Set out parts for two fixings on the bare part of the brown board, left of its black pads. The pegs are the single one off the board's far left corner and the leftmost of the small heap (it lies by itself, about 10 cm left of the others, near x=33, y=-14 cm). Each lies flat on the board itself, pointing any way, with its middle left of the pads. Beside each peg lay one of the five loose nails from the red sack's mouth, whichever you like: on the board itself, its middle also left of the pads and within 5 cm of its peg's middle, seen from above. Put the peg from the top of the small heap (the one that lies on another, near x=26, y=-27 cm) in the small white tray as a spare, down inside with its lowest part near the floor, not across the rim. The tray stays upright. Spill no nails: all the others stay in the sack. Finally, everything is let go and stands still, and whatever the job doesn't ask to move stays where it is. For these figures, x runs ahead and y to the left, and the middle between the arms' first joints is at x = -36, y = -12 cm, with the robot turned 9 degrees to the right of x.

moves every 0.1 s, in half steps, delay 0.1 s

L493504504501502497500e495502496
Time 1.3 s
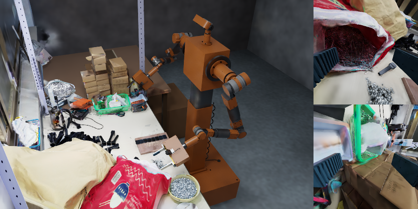C535 R448798731425561475443421478089e533770821 L500798536413537466455473585088e632792595

L476514518501506493500e481506487
L452520534500514491500e461510476
L434528551500522484500e444514465
L423532564497526479500e425514453
L418530574493532476500e411510444
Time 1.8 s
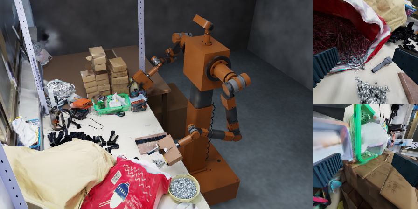C535 R448798731425561475443421478089e533770821 L490804545415547477463476590088e622794589

L419528580491538471500e398504438
L427522578484542468500e390496431
L441520570480544465500e387486430
L457514554475542464500e387476430
L473508534469540462500e390468431
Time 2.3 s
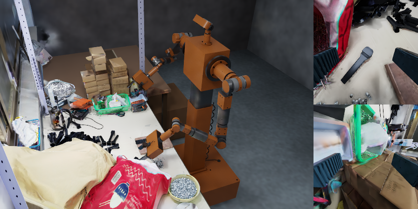C535 R448798731425561475443421478089e533770821 L473813567431572500495495600088e595793572

L485502513468540463500e396460434
L494494494467536466500e407454440
L503488477466530469500e418452448
L507482468470524471500e429454455
L507480468475518475500e443458463
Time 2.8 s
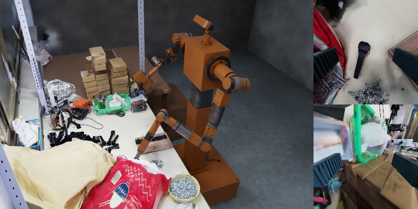C535 R448798731425561475443421478089e533770821 L473814568460592494531520593088e571783557

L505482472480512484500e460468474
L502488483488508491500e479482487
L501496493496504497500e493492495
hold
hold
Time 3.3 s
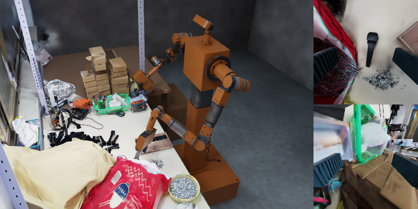C535 R448798731425561475443421478089e533770821 L475810562470594485541527587088e562777551

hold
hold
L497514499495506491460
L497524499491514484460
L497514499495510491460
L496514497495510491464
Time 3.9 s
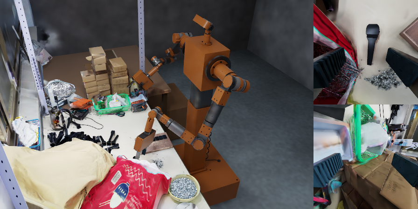C535 R448798731425561475443421478089e533770821 L474814562475595484548527584060e560775551

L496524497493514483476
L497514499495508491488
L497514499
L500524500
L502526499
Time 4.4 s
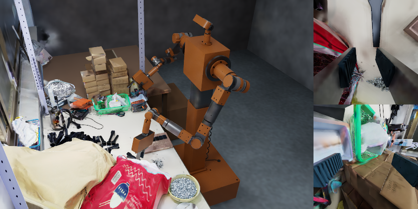C535 R448798731425561475443421478089e533770821 L474818562480596482555526579031e557774551

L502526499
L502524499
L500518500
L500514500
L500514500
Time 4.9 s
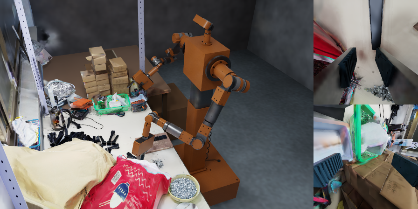C535 R448798731425561475443421478089e533770821 L474824562481596482555526579030e559775551

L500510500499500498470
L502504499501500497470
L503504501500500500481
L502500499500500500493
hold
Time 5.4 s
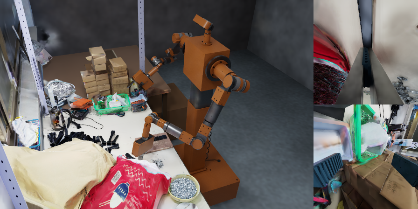C535 R448798731425561475443421478089e533770821 L474825563481596482555526579000e559775552

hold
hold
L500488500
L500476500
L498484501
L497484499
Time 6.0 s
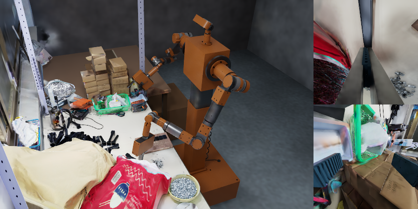C535 R448798731425561475443421478089e533770821 L474823562481597482555525579000e559775552

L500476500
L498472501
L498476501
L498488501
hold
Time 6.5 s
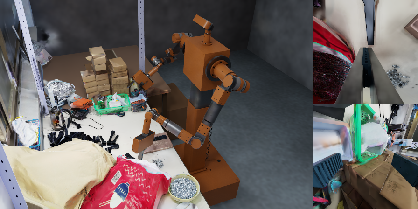C535 R448798731425561475443421478089e533770821 L474818562482597482555525579000e557773551

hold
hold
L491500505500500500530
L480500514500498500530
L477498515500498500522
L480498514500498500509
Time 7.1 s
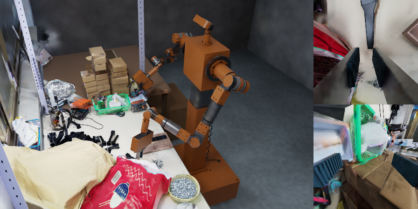C535 R448798731425561475443421478089e533770821 L472817564482597482555525580025e555772553

L480498514
L477498515
L477498515500498500500
L480498514
L480498514
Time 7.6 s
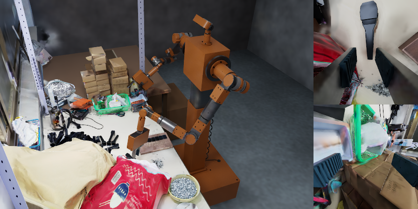C535 R448798731425561475443421478089e533770821 L466817568483597482554525581029e549770557

L478498514500498500500
L478498517
L478498514501498502500
L490512506
L498524501
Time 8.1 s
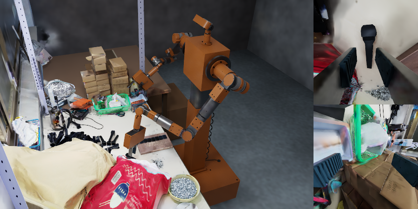C535 R448798731425561475443421478089e533770821 L460817571482597482552525581029e545768561

L500524500
L501524502
L501524502
L502520499
L502514499
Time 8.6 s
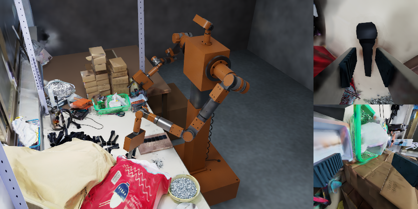C535 R448798731425561475443421478089e533770821 L460823571482597482552525582029e546769561

L500514500
L500508500499500498470
L500502500499500498470
L500500500500500500481
L500500500500500500486
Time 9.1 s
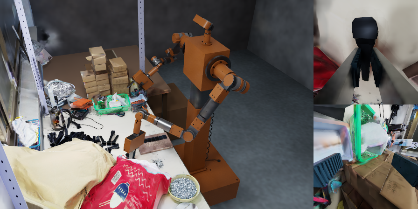C535 R448798731425561475443421478089e533770821 L460826571482597481552525582014e547770562

L500500500500500500486
L500500500500500500486
L500488500
L500476500
L498484501
L498484501
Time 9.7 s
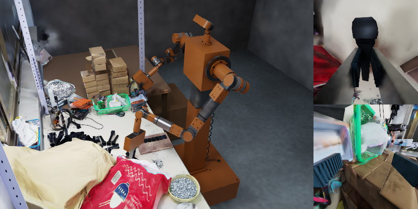C535 R448798731425561475443421478089e533770821 L460823571483597481552525581014e546769561

L500476500
L500472500
L500476500
L497488499
hold
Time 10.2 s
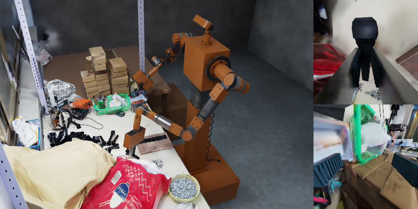C535 R448798731425561475443421478089e533770821 L461818571483597481552525581014e545768561

hold
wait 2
L502500508499494503490e503506510
L508502526499480503490e504516539
L519504547502466503490e505526575
L530502566505452504490e510530604
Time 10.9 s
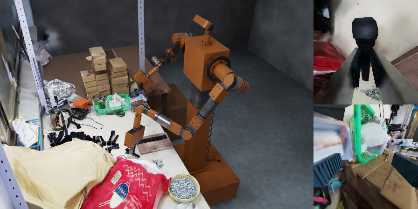C535 R448798731425561475443421478089e533770821 L461817574483596479542527587014e545769568

L545502576505440502490e513526626
L558500582504436500490e518518634
L567500579503436498490e522510630
L564496569503444496490e523500614
L555494554502456495490e517494587
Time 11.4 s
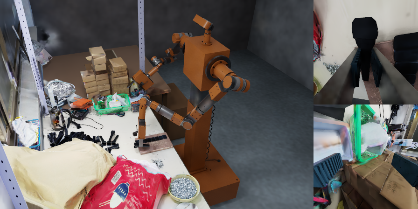C535 R448798731425561475443421478089e533770821 L476816592496596474486526596014e549775598

L536496535501472497490e511494551
L512500514502490499490e505498520
L502502503
hold
hold
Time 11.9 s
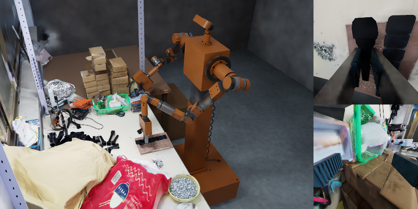C535 R448798731425561475443421478089e533770821 L482816598503597475470525592014e552774609

hold
L499512498
L497524499500502500490
L500524500
L502518499e500508472
L500514500500502500490e498508469
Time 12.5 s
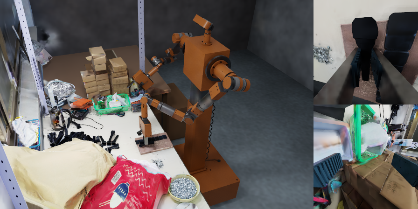C535 R448798731425561475443421478089e533770821 L482820599503597475471525593014e552775608

L499508494497502499516
L501502497497500499516
L500500500500500500511
hold
hold
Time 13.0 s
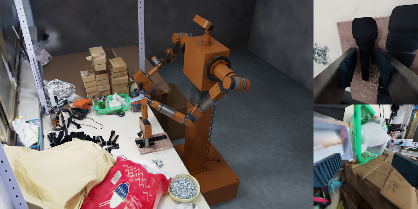C535 R448798731425561475443421478089e533770821 L482822598503596474472526592029e552776605

hold
L500488500
L500476500
L499484498
L498484501500500500517e492498482
L500476500500500500517e488496479
L498472497499500503507
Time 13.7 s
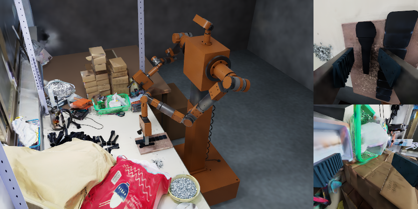C535 R448798731425561475443421478089e533770821 L482817598503597474472526593042e551775604

L497478499
L498480501
L500474500
L500472500e486492483
L498478501e486492478
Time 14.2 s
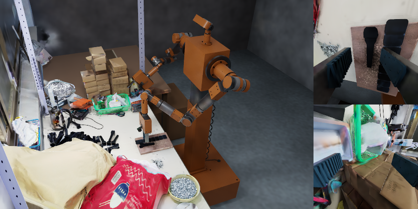C535 R448798731425561475443421478089e533770821 L482810598503597474472525593046e549773602

L498490497
hold
hold
hold
L490502499e496496497
L467510498503502505500e490492494
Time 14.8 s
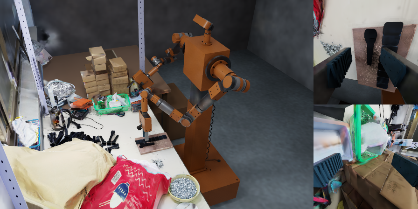C535 R448798731425561475443421478089e533770821 L482808598502597474472526593046e547772600

L437516499507502512500e485488490
L416522497509500516500e478482485
L398524493511500519500e471476482
L388522492513498523500e470474480
L385518491514498524500e470472480
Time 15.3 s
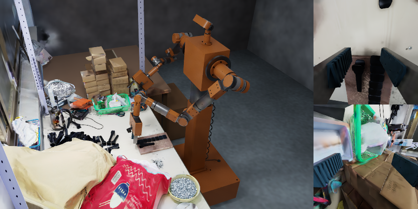C535 R448798731425561475443421478089e533770821 L460814598488598483470513594046e541768597

L387514490516496525500e470470480
L394510491516496525500e470470480
L407504490514496522500e474472482
L425500489513494518500e478474485
L442496491511496515500e482480489
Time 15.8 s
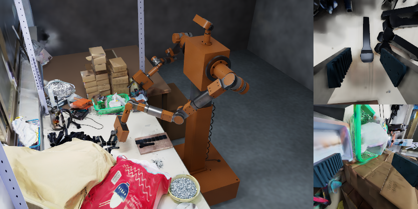C535 R448798731425561475443421478089e533770821 L431817596465594496466491594046e534760592

L469498494507498508500e490486494
L489498497e496494497
hold
hold
hold
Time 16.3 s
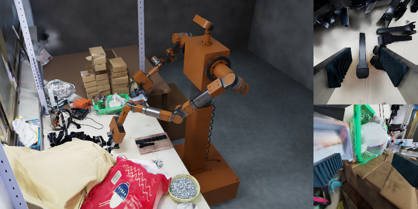C535 R448798731425561475443421478089e533770821 L425817596461592500465485593046e532758591

hold
L499512498500500500482
L499524498500500500482
L499526498499500498490
L498524497
L500522496
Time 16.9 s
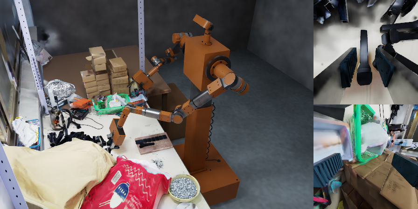C535 R448798731425561475443421478089e533770821 L425822595461592499465486593028e532758590

L499516498
L499514498
L499514498500502500500e501502486
L500508500500502500472e499502487
L500502496498500501472
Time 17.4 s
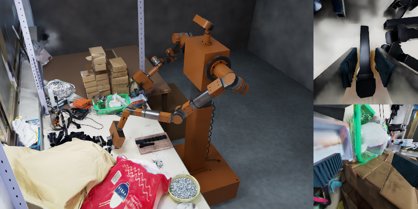C535 R448798731425561475443421478089e533770821 L424826595461592500466486593022e532758589

L499500498500500500483
L500500500500500500487
L500500500500500500487
L500500500500500500487
L500488500
L501476502
L500472500
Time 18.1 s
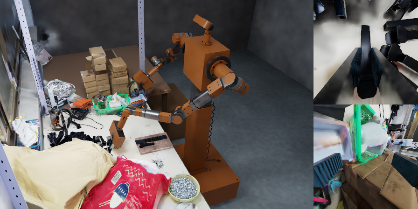C535 R448798731425561475443421478089e533770821 L424824595461592500466486593014e532758588

L500474500
L498472501
L497476499
L497488499
hold
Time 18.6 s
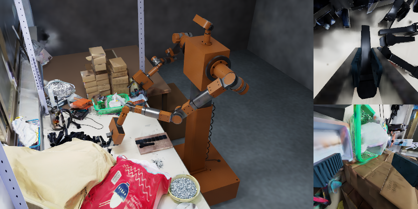C535 R448798731425561475443421478089e533770821 L424818594461592499466486593014e531757588

hold
hold
L503500501e503504501
L511502508498502501490e511512503
L522502511496506500490e519524505
L535508517496508500490e529536511
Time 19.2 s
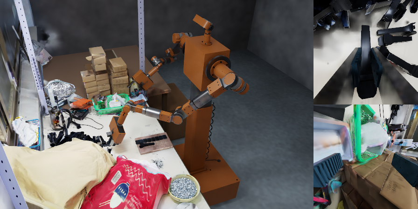C535 R448798731425561475443421478089e533770821 L425817595460592499467487593014e533759589

L545506523494508501490e540546514
L560508526493508499490e549552518
L571506529494508501490e558556522
L582502532497508502490e569560525
L592498533497506502490e574558530
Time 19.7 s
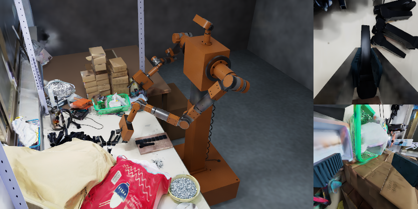C535 R448798731425561475443421478089e533770821 L440817601459591496475492596014e545772593

L601494528497504502490e579554531
L610492525e584550531
L617490521502502499490e588546533
L617486517504502500490e589538535
L619484511506498499490e588532533
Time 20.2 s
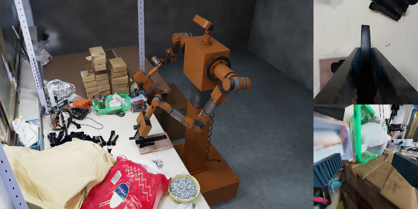C535 R448798731425561475443421478089e533770821 L469813607457590496478494597014e567785601

L619486507506496499490e587526532
L612486503508496498490e581520530
L605488498509494495490e570514527
L590490497507494496490e561510523
L574492497508496498490e552506519
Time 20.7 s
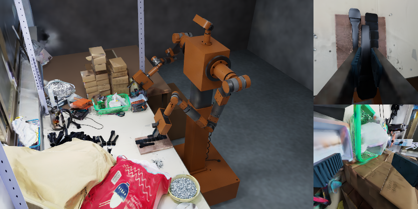C535 R448798731425561475443421478089e533770821 L498809607459591500474489596014e587791609

L556496498506496499490e540504514
L531498498e523502508
L512500500e506500503
L504500500
hold
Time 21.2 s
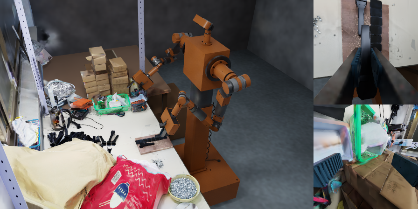C535 R448798731425561475443421478089e533770821 L508808607460592502472486595014e596792612

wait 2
L502512499
L502524499
L502518499
L502518499
L502526499
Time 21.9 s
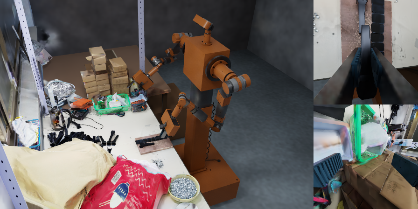C535 R448798731425561475443421478089e533770821 L508811607460592502472486595014e598792611

L503530498
L502524499
L503522501
L502524499
L503520498
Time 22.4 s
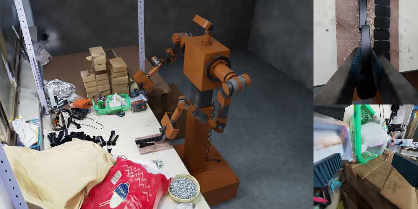C535 R448798731425561475443421478089e533770821 L508818607460592502472486595014e602793609

L502514499
L502514499
L502508499501500497517
L502502499501500497517
L500500500500500500511
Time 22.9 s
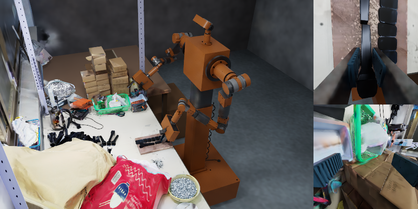C535 R448798731425561475443421478089e533770821 L509821606461592502472486595024e604794608

hold
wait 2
L500488500
L500476500
L498482501
L498484501501500502532
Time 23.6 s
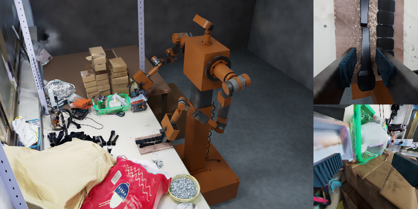C535 R448798731425561475443421478089e533770821 L509819606461592502472486595030e602793609

L500476500500500500532
L500472500500500500522
L497472499499500503509
L497480499
L498492501
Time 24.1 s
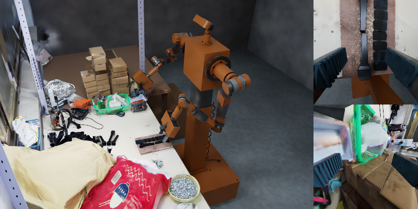C535 R448798731425561475443421478089e533770821 L509813606461592502472486595061e599793610

hold
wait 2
L493504488498498501500e499500498
L475512456495492507500e504504486
L455522413492488514500e512508473
L446528372486484520500e515508462
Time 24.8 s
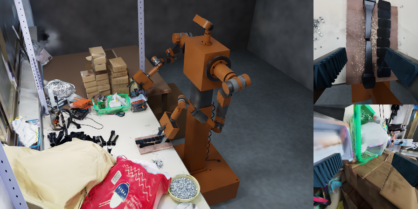C535 R448798731425561475443421478089e533770821 L504814600456590498469487594061e599793608

L447524341481480524500e520510454
L455514323477480524500e521508452
L469504318476480523500e517506453
L482496333477484520500e517504461
L494490368479488516500e515502469
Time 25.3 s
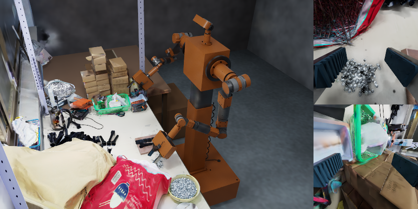C535 R448798731425561475443421478089e533770821 L492817555439575473454496589061e604795597

L502492421489492509500e510502481
L502498471e501500493
L500500496
hold
hold
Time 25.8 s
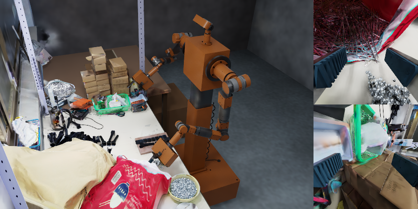C535 R448798731425561475443421478089e533770821 L491816541437569464450500587061e605795593

hold
L489504497499498503460
L477508497496494505460
L476510498496494505463
L477510499499494503475
L478508498499494503488
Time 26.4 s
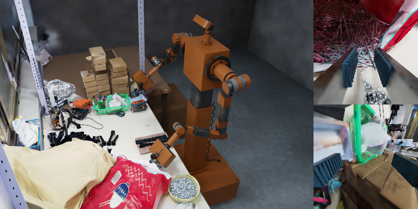C535 R448798731425561475443421478089e533770821 L487817540436566460448500585022e603795596

L478506498498496505500
L483506498497496504500
L486506499
L486506499499496503500
L487504498
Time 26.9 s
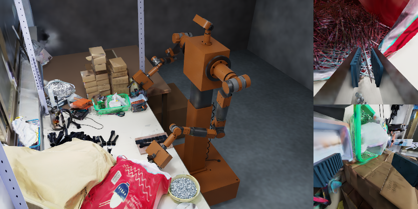C535 R448798731425561475443421478089e533770821 L482819539436563457444500583015e600794598

L488506500498498501500
L488504500499496503500
L491504500
L493502499
L493502499498498501500
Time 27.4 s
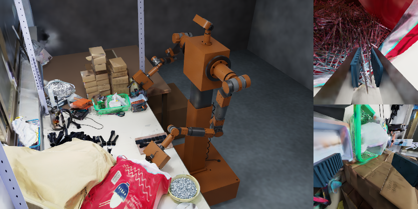C535 R448798731425561475443421478089e533770821 L479820539436562455442500581015e598794601

L492502498
L493504499499498503500
L492502498
L493504499
L491504500498498501500
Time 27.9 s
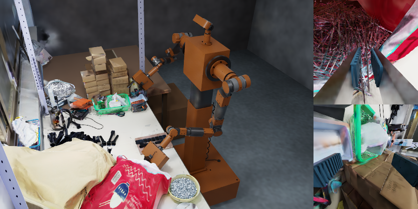C535 R448798731425561475443421478089e533770821 L477821539436561453441500581015e596794602

L491504500
L493504499500498500500
L492502498499496503500
L493502499
hold
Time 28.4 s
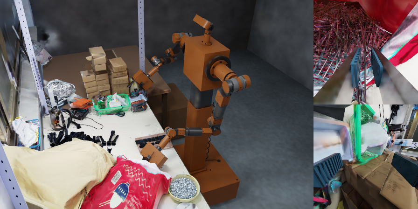C535 R448798731425561475443421478089e533770821 L475821538436559451439500579015e594793603

hold
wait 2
L499506498
L496512497
L496514497
L498514497
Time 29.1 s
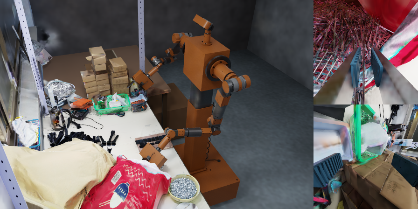C535 R448798731425561475443421478089e533770821 L474823538436559451439500579015e594793603

L500508500500500500485
L500502500500500500485
L500502500502500499495
hold
hold
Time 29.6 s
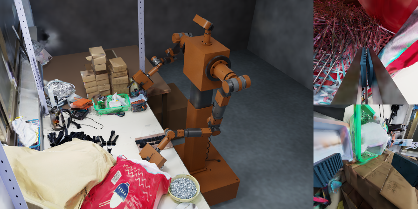C535 R448798731425561475443421478089e533770821 L473823538436558451439499579002e593793602

hold
L500490500
L500480500
L506478506
L513480511
L517482514
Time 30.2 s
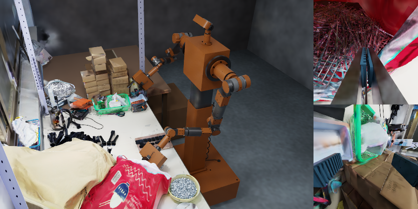C535 R448798731425561475443421478089e533770821 L474820538436559451439499579002e594793603

L514486513
L513486511
L516484512
L515482514
L514486513
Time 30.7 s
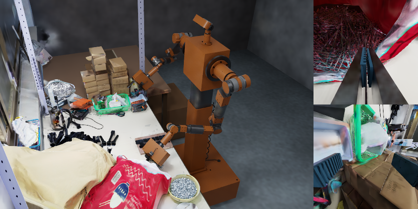C535 R448798731425561475443421478089e533770821 L479816542436559451439499579002e597793606

L513484511
L514482513
L517482514
L514486513
L506494506
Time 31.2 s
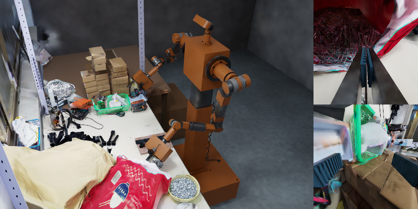C535 R448798731425561475443421478089e533770821 L483812545436559451439499579002e600792609

hold
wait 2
L496500521497508499499e512504493
L487502579496528500499e544510475
L493510646497550502499e576514460
L515520689500560500499e593510450
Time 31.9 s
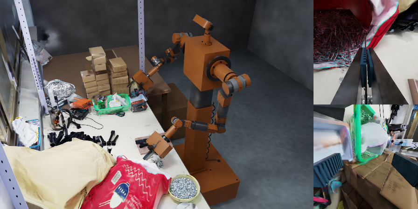C535 R448798731425561475443421478089e533770821 L481811558429558460452500587002e605793607

L534526687503554496499e583506456
L534520625503536496499e555500471
L516508548502514499499e523500487
L504502507
hold
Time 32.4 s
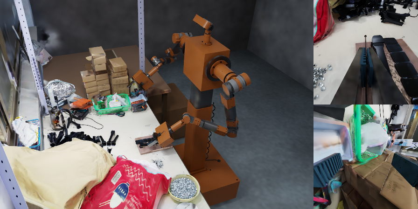C535 R448798731425561475443421478089e533770821 L487816591421559487483499599002e621795599

hold
hold
L495510498500504500499
L493522499500508500499
L496520497
L501516497
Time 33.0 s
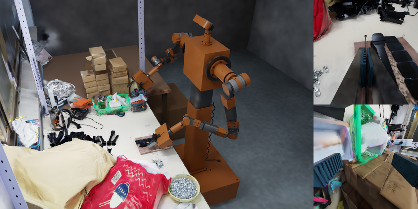C535 R448798731425561475443421478089e533770821 L486818590420559489486499599002e621795596

L500516500
L500516500
L500508500500500500514
L500502500499500498512
L500500500500500500505
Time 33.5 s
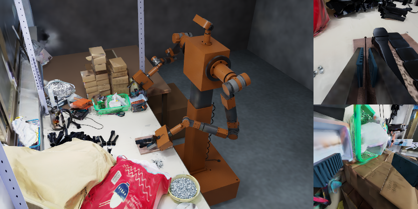C535 R448798731425561475443421478089e533770821 L485821590420559490487499599010e622795595

hold
hold
hold
L500488500
L500476500
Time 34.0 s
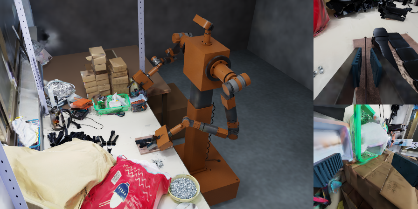C535 R448798731425561475443421478089e533770821 L485821590420559490486499599013e621795595

L500484500
L500484500
L500474500
L498480501
L498482501500500500540
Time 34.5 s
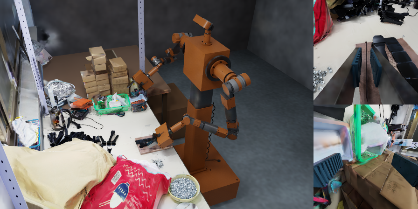C535 R448798731425561475443421478089e533770821 L486816590420559489486499599013e620795595

L500476500500500500540
L498470501500502500538
L498482501500502500526
L497492499499500503514
hold
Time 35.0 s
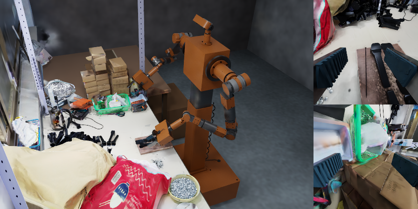C535 R448798731425561475443421478089e533770821 L485810590420559490487500599061e618795595

hold
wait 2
L496504477499494498500e491500505
L489512415499478494500e472500511
L487518351500460491500e450500517
L497522320502448492500e438498521
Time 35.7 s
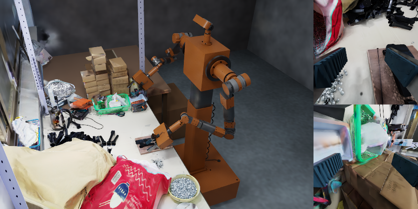C535 R448798731425561475443421478089e533770821 L484812577424561480475501597061e614795597

L514526325506448490500e435494523
L525524362508456491500e443494521
L518514419507472496500e462494514
L507506471503490498500e485498506
L500500496
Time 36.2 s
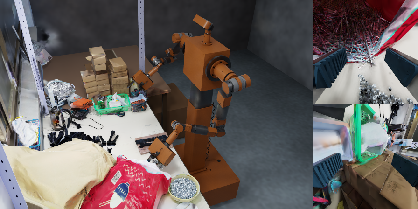C535 R448798731425561475443421478089e533770821 L488818542440568458442500581061e601794602

hold
hold
hold
L492506498498490501460
L482514496500482500460
L487510501502490499467
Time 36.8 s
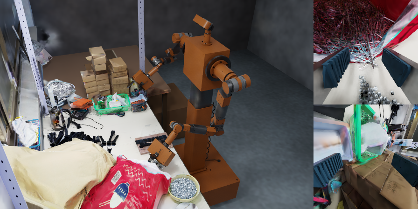C535 R448798731425561475443421478089e533770821 L488820542443569454437500578045e599793604

L486508499500488500480
L482510496500480500492
L485506502500488500500
L493508499
L496514497e506506483
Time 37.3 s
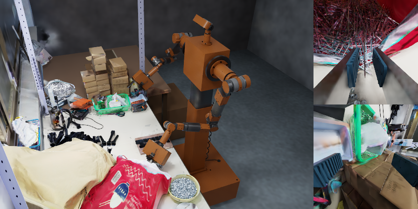C535 R448798731425561475443421478089e533770821 L483822541449569448429500570020e591791610

L496514497e507506480
L497512495
L499506498500500500480
L499500498501500502480
L500500500501500502490
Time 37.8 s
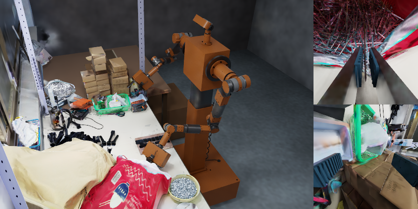C535 R448798731425561475443421478089e533770821 L483825541449569448429500570005e592792607

hold
hold
hold
L499490498
L500480500
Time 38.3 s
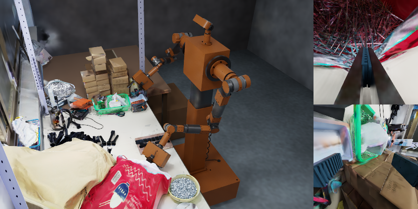C535 R448798731425561475443421478089e533770821 L483824541449568448429500570000e592792607

L503476505
L505476509
L509476511
L509476511
L506486506e503502494
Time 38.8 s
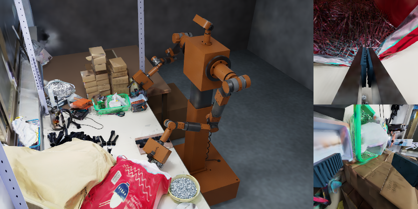C535 R448798731425561475443421478089e533770821 L484818542448568448429499570001e592792608

L501496502e503504489
hold
hold
hold
L506504515499506498499e514502501
L522510552495520496499e552506510
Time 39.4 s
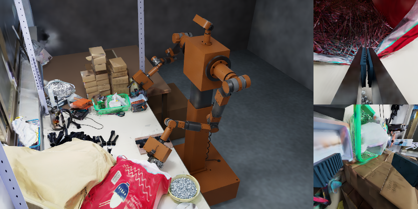C535 R448798731425561475443421478089e533770821 L485816543448568449429500571002e595792608

L545516596493536495499e599506518
L569518638495548496499e636500525
L589514666500554496499e656488529
L601504671503552498499e656474529
L600492657507546501499e644462527
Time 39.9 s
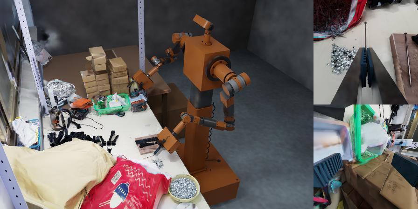C535 R448798731425561475443421478089e533770821 L500818576433568470463504593002e622791613

L586486624509534500499e611462522
L555488573506520499499e567474513
L522496527502508499499e525490504
L505500504
hold
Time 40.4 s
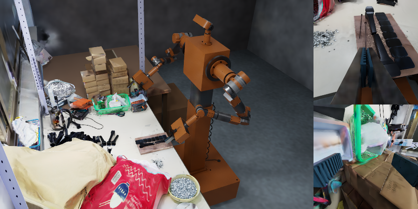C535 R448798731425561475443421478089e533770821 L515816599428569489485500599002e644784617

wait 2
L503510501500498500499
L503520501500496500499
L503522501
L503518501
L502516499
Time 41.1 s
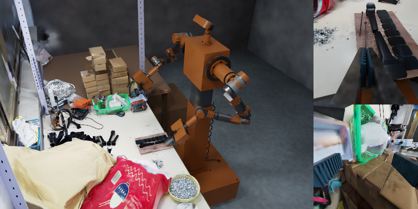C535 R448798731425561475443421478089e533770821 L515819599428568488483500599002e645784618

L500514500
L500508500500500500514
L500502500500500500512
L500500500500500500505
hold
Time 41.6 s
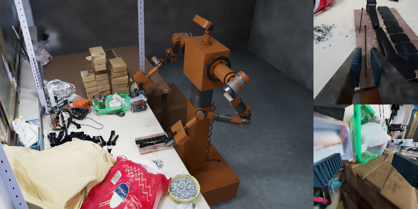C535 R448798731425561475443421478089e533770821 L515821599428568488483500599013e645784617

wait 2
L500488500
L500476500
L500484500
L498484501
L500476500
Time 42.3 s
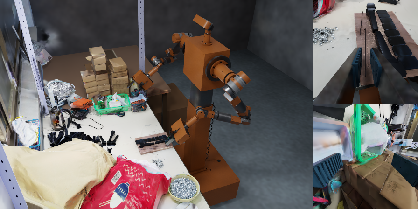C535 R448798731425561475443421478089e533770821 L515818599428569488483500599013e645784618

L500482500
L503482501500500500540
L508476502500500500540
L508474502501500502538
L509476504500500500526
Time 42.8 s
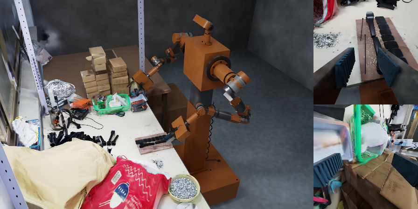C535 R448798731425561475443421478089e533770821 L516812599428568488483500599042e644783620

L509474504500500500514
L509474504
L508480502
L503490501
Le498504492
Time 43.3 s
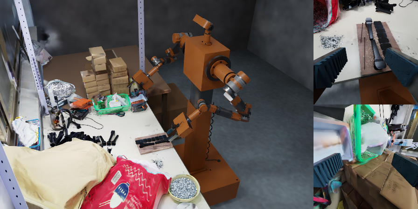C535 R448798731425561475443421478089e533770821 L519806600428568488483500599061e645782622

Le500504491
hold
hold
hold
R494500497499502498500e497508490
R477500483494510497500e485530460
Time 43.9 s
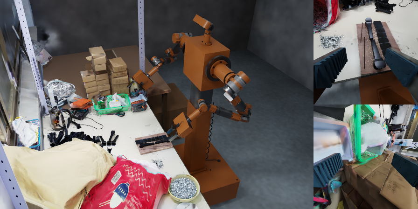C535 R448798731425562475442421478089e532771818 L519806600428569488483499599061e645782622

R459498459488518495500e468554422
R447494434482522492500e451568385
R444488405477524488500e438568353
R452476382477522483500e425558326
R464462362476518481500e421538315
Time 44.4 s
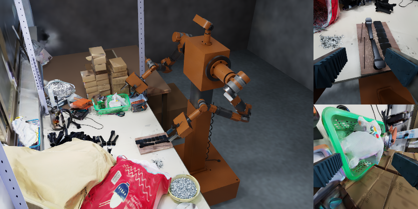C535 R436797716427566481433426501089e521784792 L519806600428568488483499599061e645782622

R478452352478512481500e426514315
R496442351480506481500e433494324
R508438367484502484500e447480349
R513448396489500488500e463476385
R510466437493498492500e481482433
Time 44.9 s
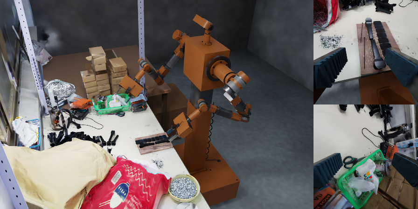C535 R434785680438574476422440518089e504786750 L519806600428568488483499599061e645782622

R505486476e493492476
R500496496
hold
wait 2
R497502495e501500497
R488506484499498498500e497498490
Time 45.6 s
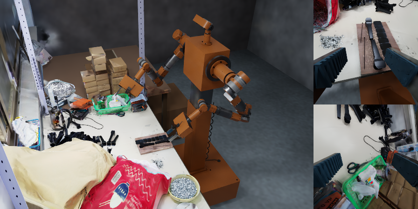C535 R435782675440576474420443519089e502784741 L519806600428568488483499599061e645782622

R479512471497496495500e492492482
R469518458497496490500e487488473
R464524444496496489500e484482463
R461528435495494487500e481480458
R463534427494492485500e481476453
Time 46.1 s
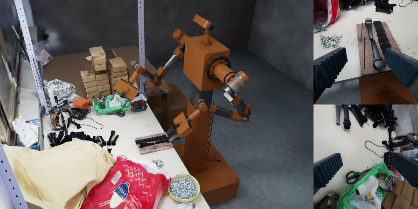C535 R427787664447579470415450518089e499781735 L519806600428568488483499599061e645782622

R466534418493490483500e480472449
R471538415492490482500e480468447
R479540413492492482500e482468448
R489540415492492482500e483466450
R497536417492492482500e485466453
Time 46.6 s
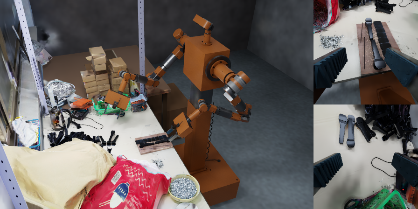C535 R419798642463584460407466513089e494773722 L519806600428568488483499599061e645782622

R502536423493492483500e488466454
R508532429494492485500e491470459
R514528439495494487500e493474467
R514522451495496491500e495478475
R512516464496496493500e498484480
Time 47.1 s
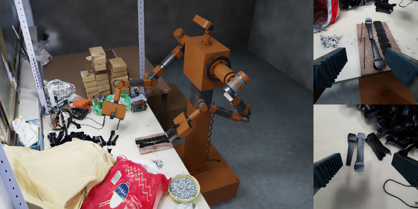C535 R421807623478585453402480509089e491765711 L519806600428568488483499599061e645782622

R507510480e498488488
R503502494e500496496
hold
hold
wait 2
R499508498496502489460
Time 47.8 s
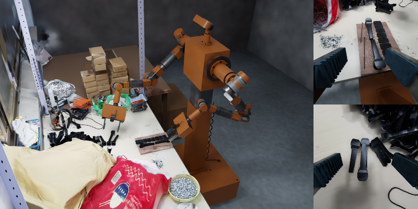C535 R422809619481585451402482508089e490763709 L519806600428568488483499599061e645782622

R498516497491502480460
R496516497489504481460
R497518499490504478462
R499522498495502487474
R498524501499502498487
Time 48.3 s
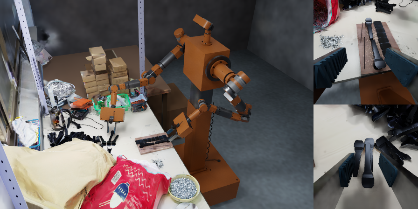C535 R422813618494583445401500511037e487760709 L519806600428568488483499599061e645782622

R501526502500500500495
R501526502
R500522500
R502518499
R502516499
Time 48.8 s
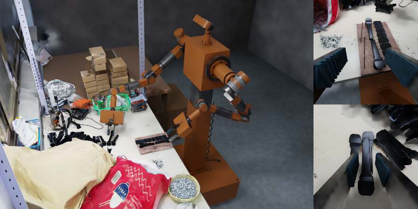C535 R422819618493583445401500511029e487760709 L519806600428568488483499599061e645782622

R500514500
R500508500500500500472
R501502502500500500472
R500500500500500500482
R500500500500500500487
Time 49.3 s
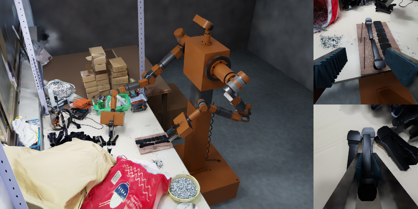C535 R422821618493583445401500511013e487760709 L519806600428568488483499599061e645782622

R500500500500500500488
R500502500500500500488
R500488500
R500476500
R500484500
R500484500
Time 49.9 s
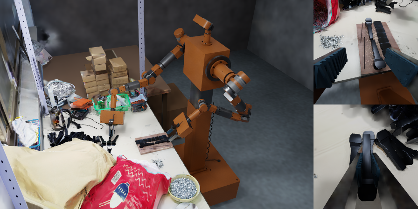C535 R422819618494583444401500511013e487760709 L519806600428568488483499599061e645782622

R500476500
R497472499
R499476498
R499488498
hold
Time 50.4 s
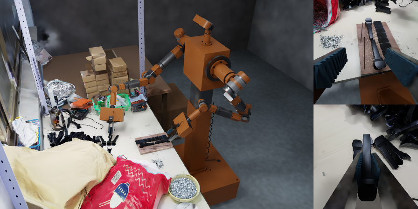C535 R422813618494583444401500511013e487760709 L519806600428568488483499599061e645782622

hold
hold
R500496504e500500500
R503488514503498501490e502504503
R507476528507498501490e505508504
R508466543510500501490e510512506
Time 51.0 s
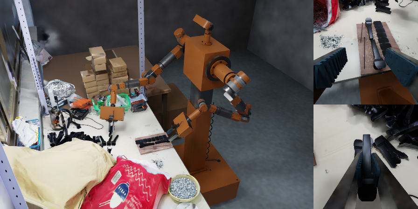C535 R423811620494584446400499510013e488760709 L519806600428568488483499599061e645782622

R512458558512502500490e514518508
R514454575514506501490e515520510
R518452589516510500490e519524513
R521452598516514500490e519522513
R525452605516518500490e519522513
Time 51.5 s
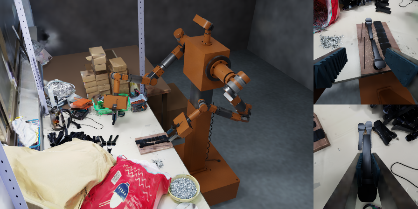C535 R427799640492591459401498515013e491765711 L519806600428568488483499599061e645782622

R532456606515520498490e518522511
R534460600514522497490e518518511
R537466590512522498490e515516510
R535474574508518498490e514516508
R529482555505514497490e510510506
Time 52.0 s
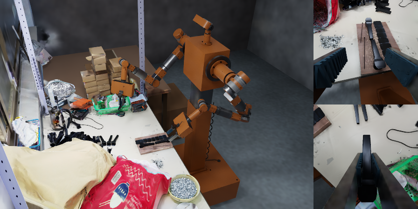C535 R437788667488596474406497533013e495770714 L519806600428568488483499599061e645782622

R516490532503510498490e506506503
R506498510e503502501
hold
hold
hold
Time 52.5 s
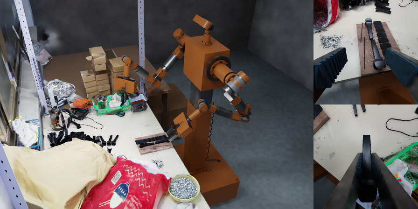C535 R440786673487597477408497539013e498773716 L519806600428568488483499599061e645782622

hold
R500508525503508498490e504508507
R510532591510530494490e518524524
R528554661520554486490e536544544
R555564703526568481490e548550556
R575558706524572482490e553550562
R578544672522564486490e548542553
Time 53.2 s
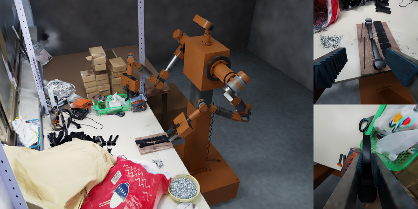C535 R448797710493600498433497574013e504780724 L519806600428568488483499599061e645782622

R556524604515540489490e531524535
R523508537504514495490e512508514
R502500508
hold
hold
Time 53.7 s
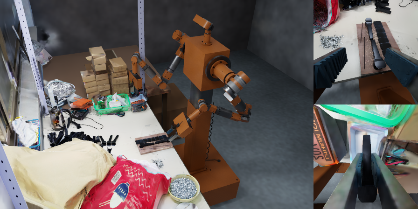C535 R458802730500600508453493588013e511785731 L519806600428568488483499599061e645782622

hold
R500506500
R500510500
R502518499
R500526500
R502528499
R502528499
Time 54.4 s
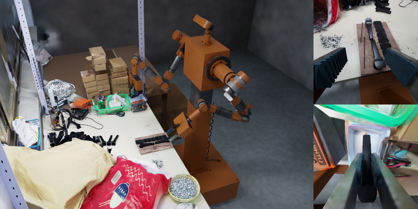C535 R458806730499600508453493588013e513786731 L519806600428568488483499599061e645782622

R502528499
R502528499
R502528499
R502524499
R500524500
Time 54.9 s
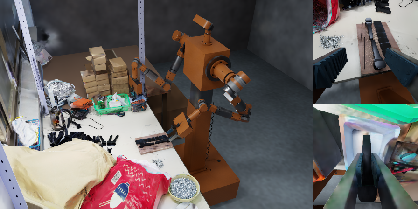C535 R457813730500600508453493588013e518788731 L519806600428568488483499599061e645782622

R500528500
R503518501
R503512501
R500512500
R502508499500498500517
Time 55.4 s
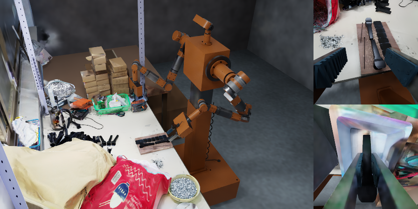C535 R457818730500600508453493588013e521789731 L519806600428568488483499599061e645782622

R500502500500498500517
R500500500500500500512
hold
hold
hold
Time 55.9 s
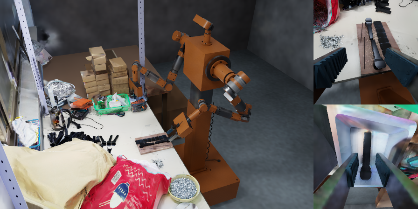C535 R458819730500600508453493588029e522789731 L519806600428568488483499599061e645782622

R500488500500500500514
R500476500500500500514
R497484499501500502506
R497484499
R500476500
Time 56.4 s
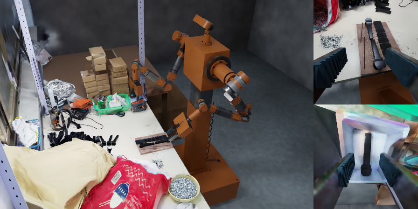C535 R458816729500600507453493588043e520788731 L519806600428568488483499599061e645782622

R498472501
R498472501
R497472499
R497472499
R498472501
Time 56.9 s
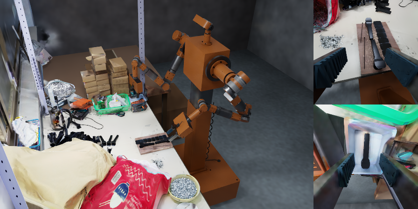C535 R458809729500600507453493588043e516787731 L519806600428568488483499599061e645782622

R498476501
R498488501
hold
hold
hold
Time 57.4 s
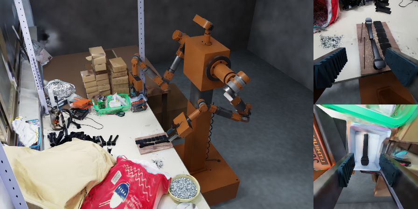C535 R458805729499600508453493588043e513786731 L519806600428568488483499599061e645782622

hold
hold
hold
hold
hold
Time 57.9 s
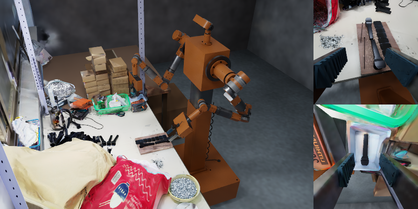C535 R458805729499600508453493588043e513786731 L519806600428568488483499599061e645782622

hold
hold
hold
hold
hold
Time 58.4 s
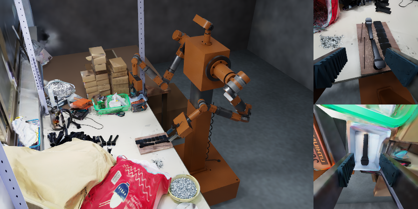C535 R458805729499600508453493588043e513786731 L519806600428568488483499599061e645782622

done
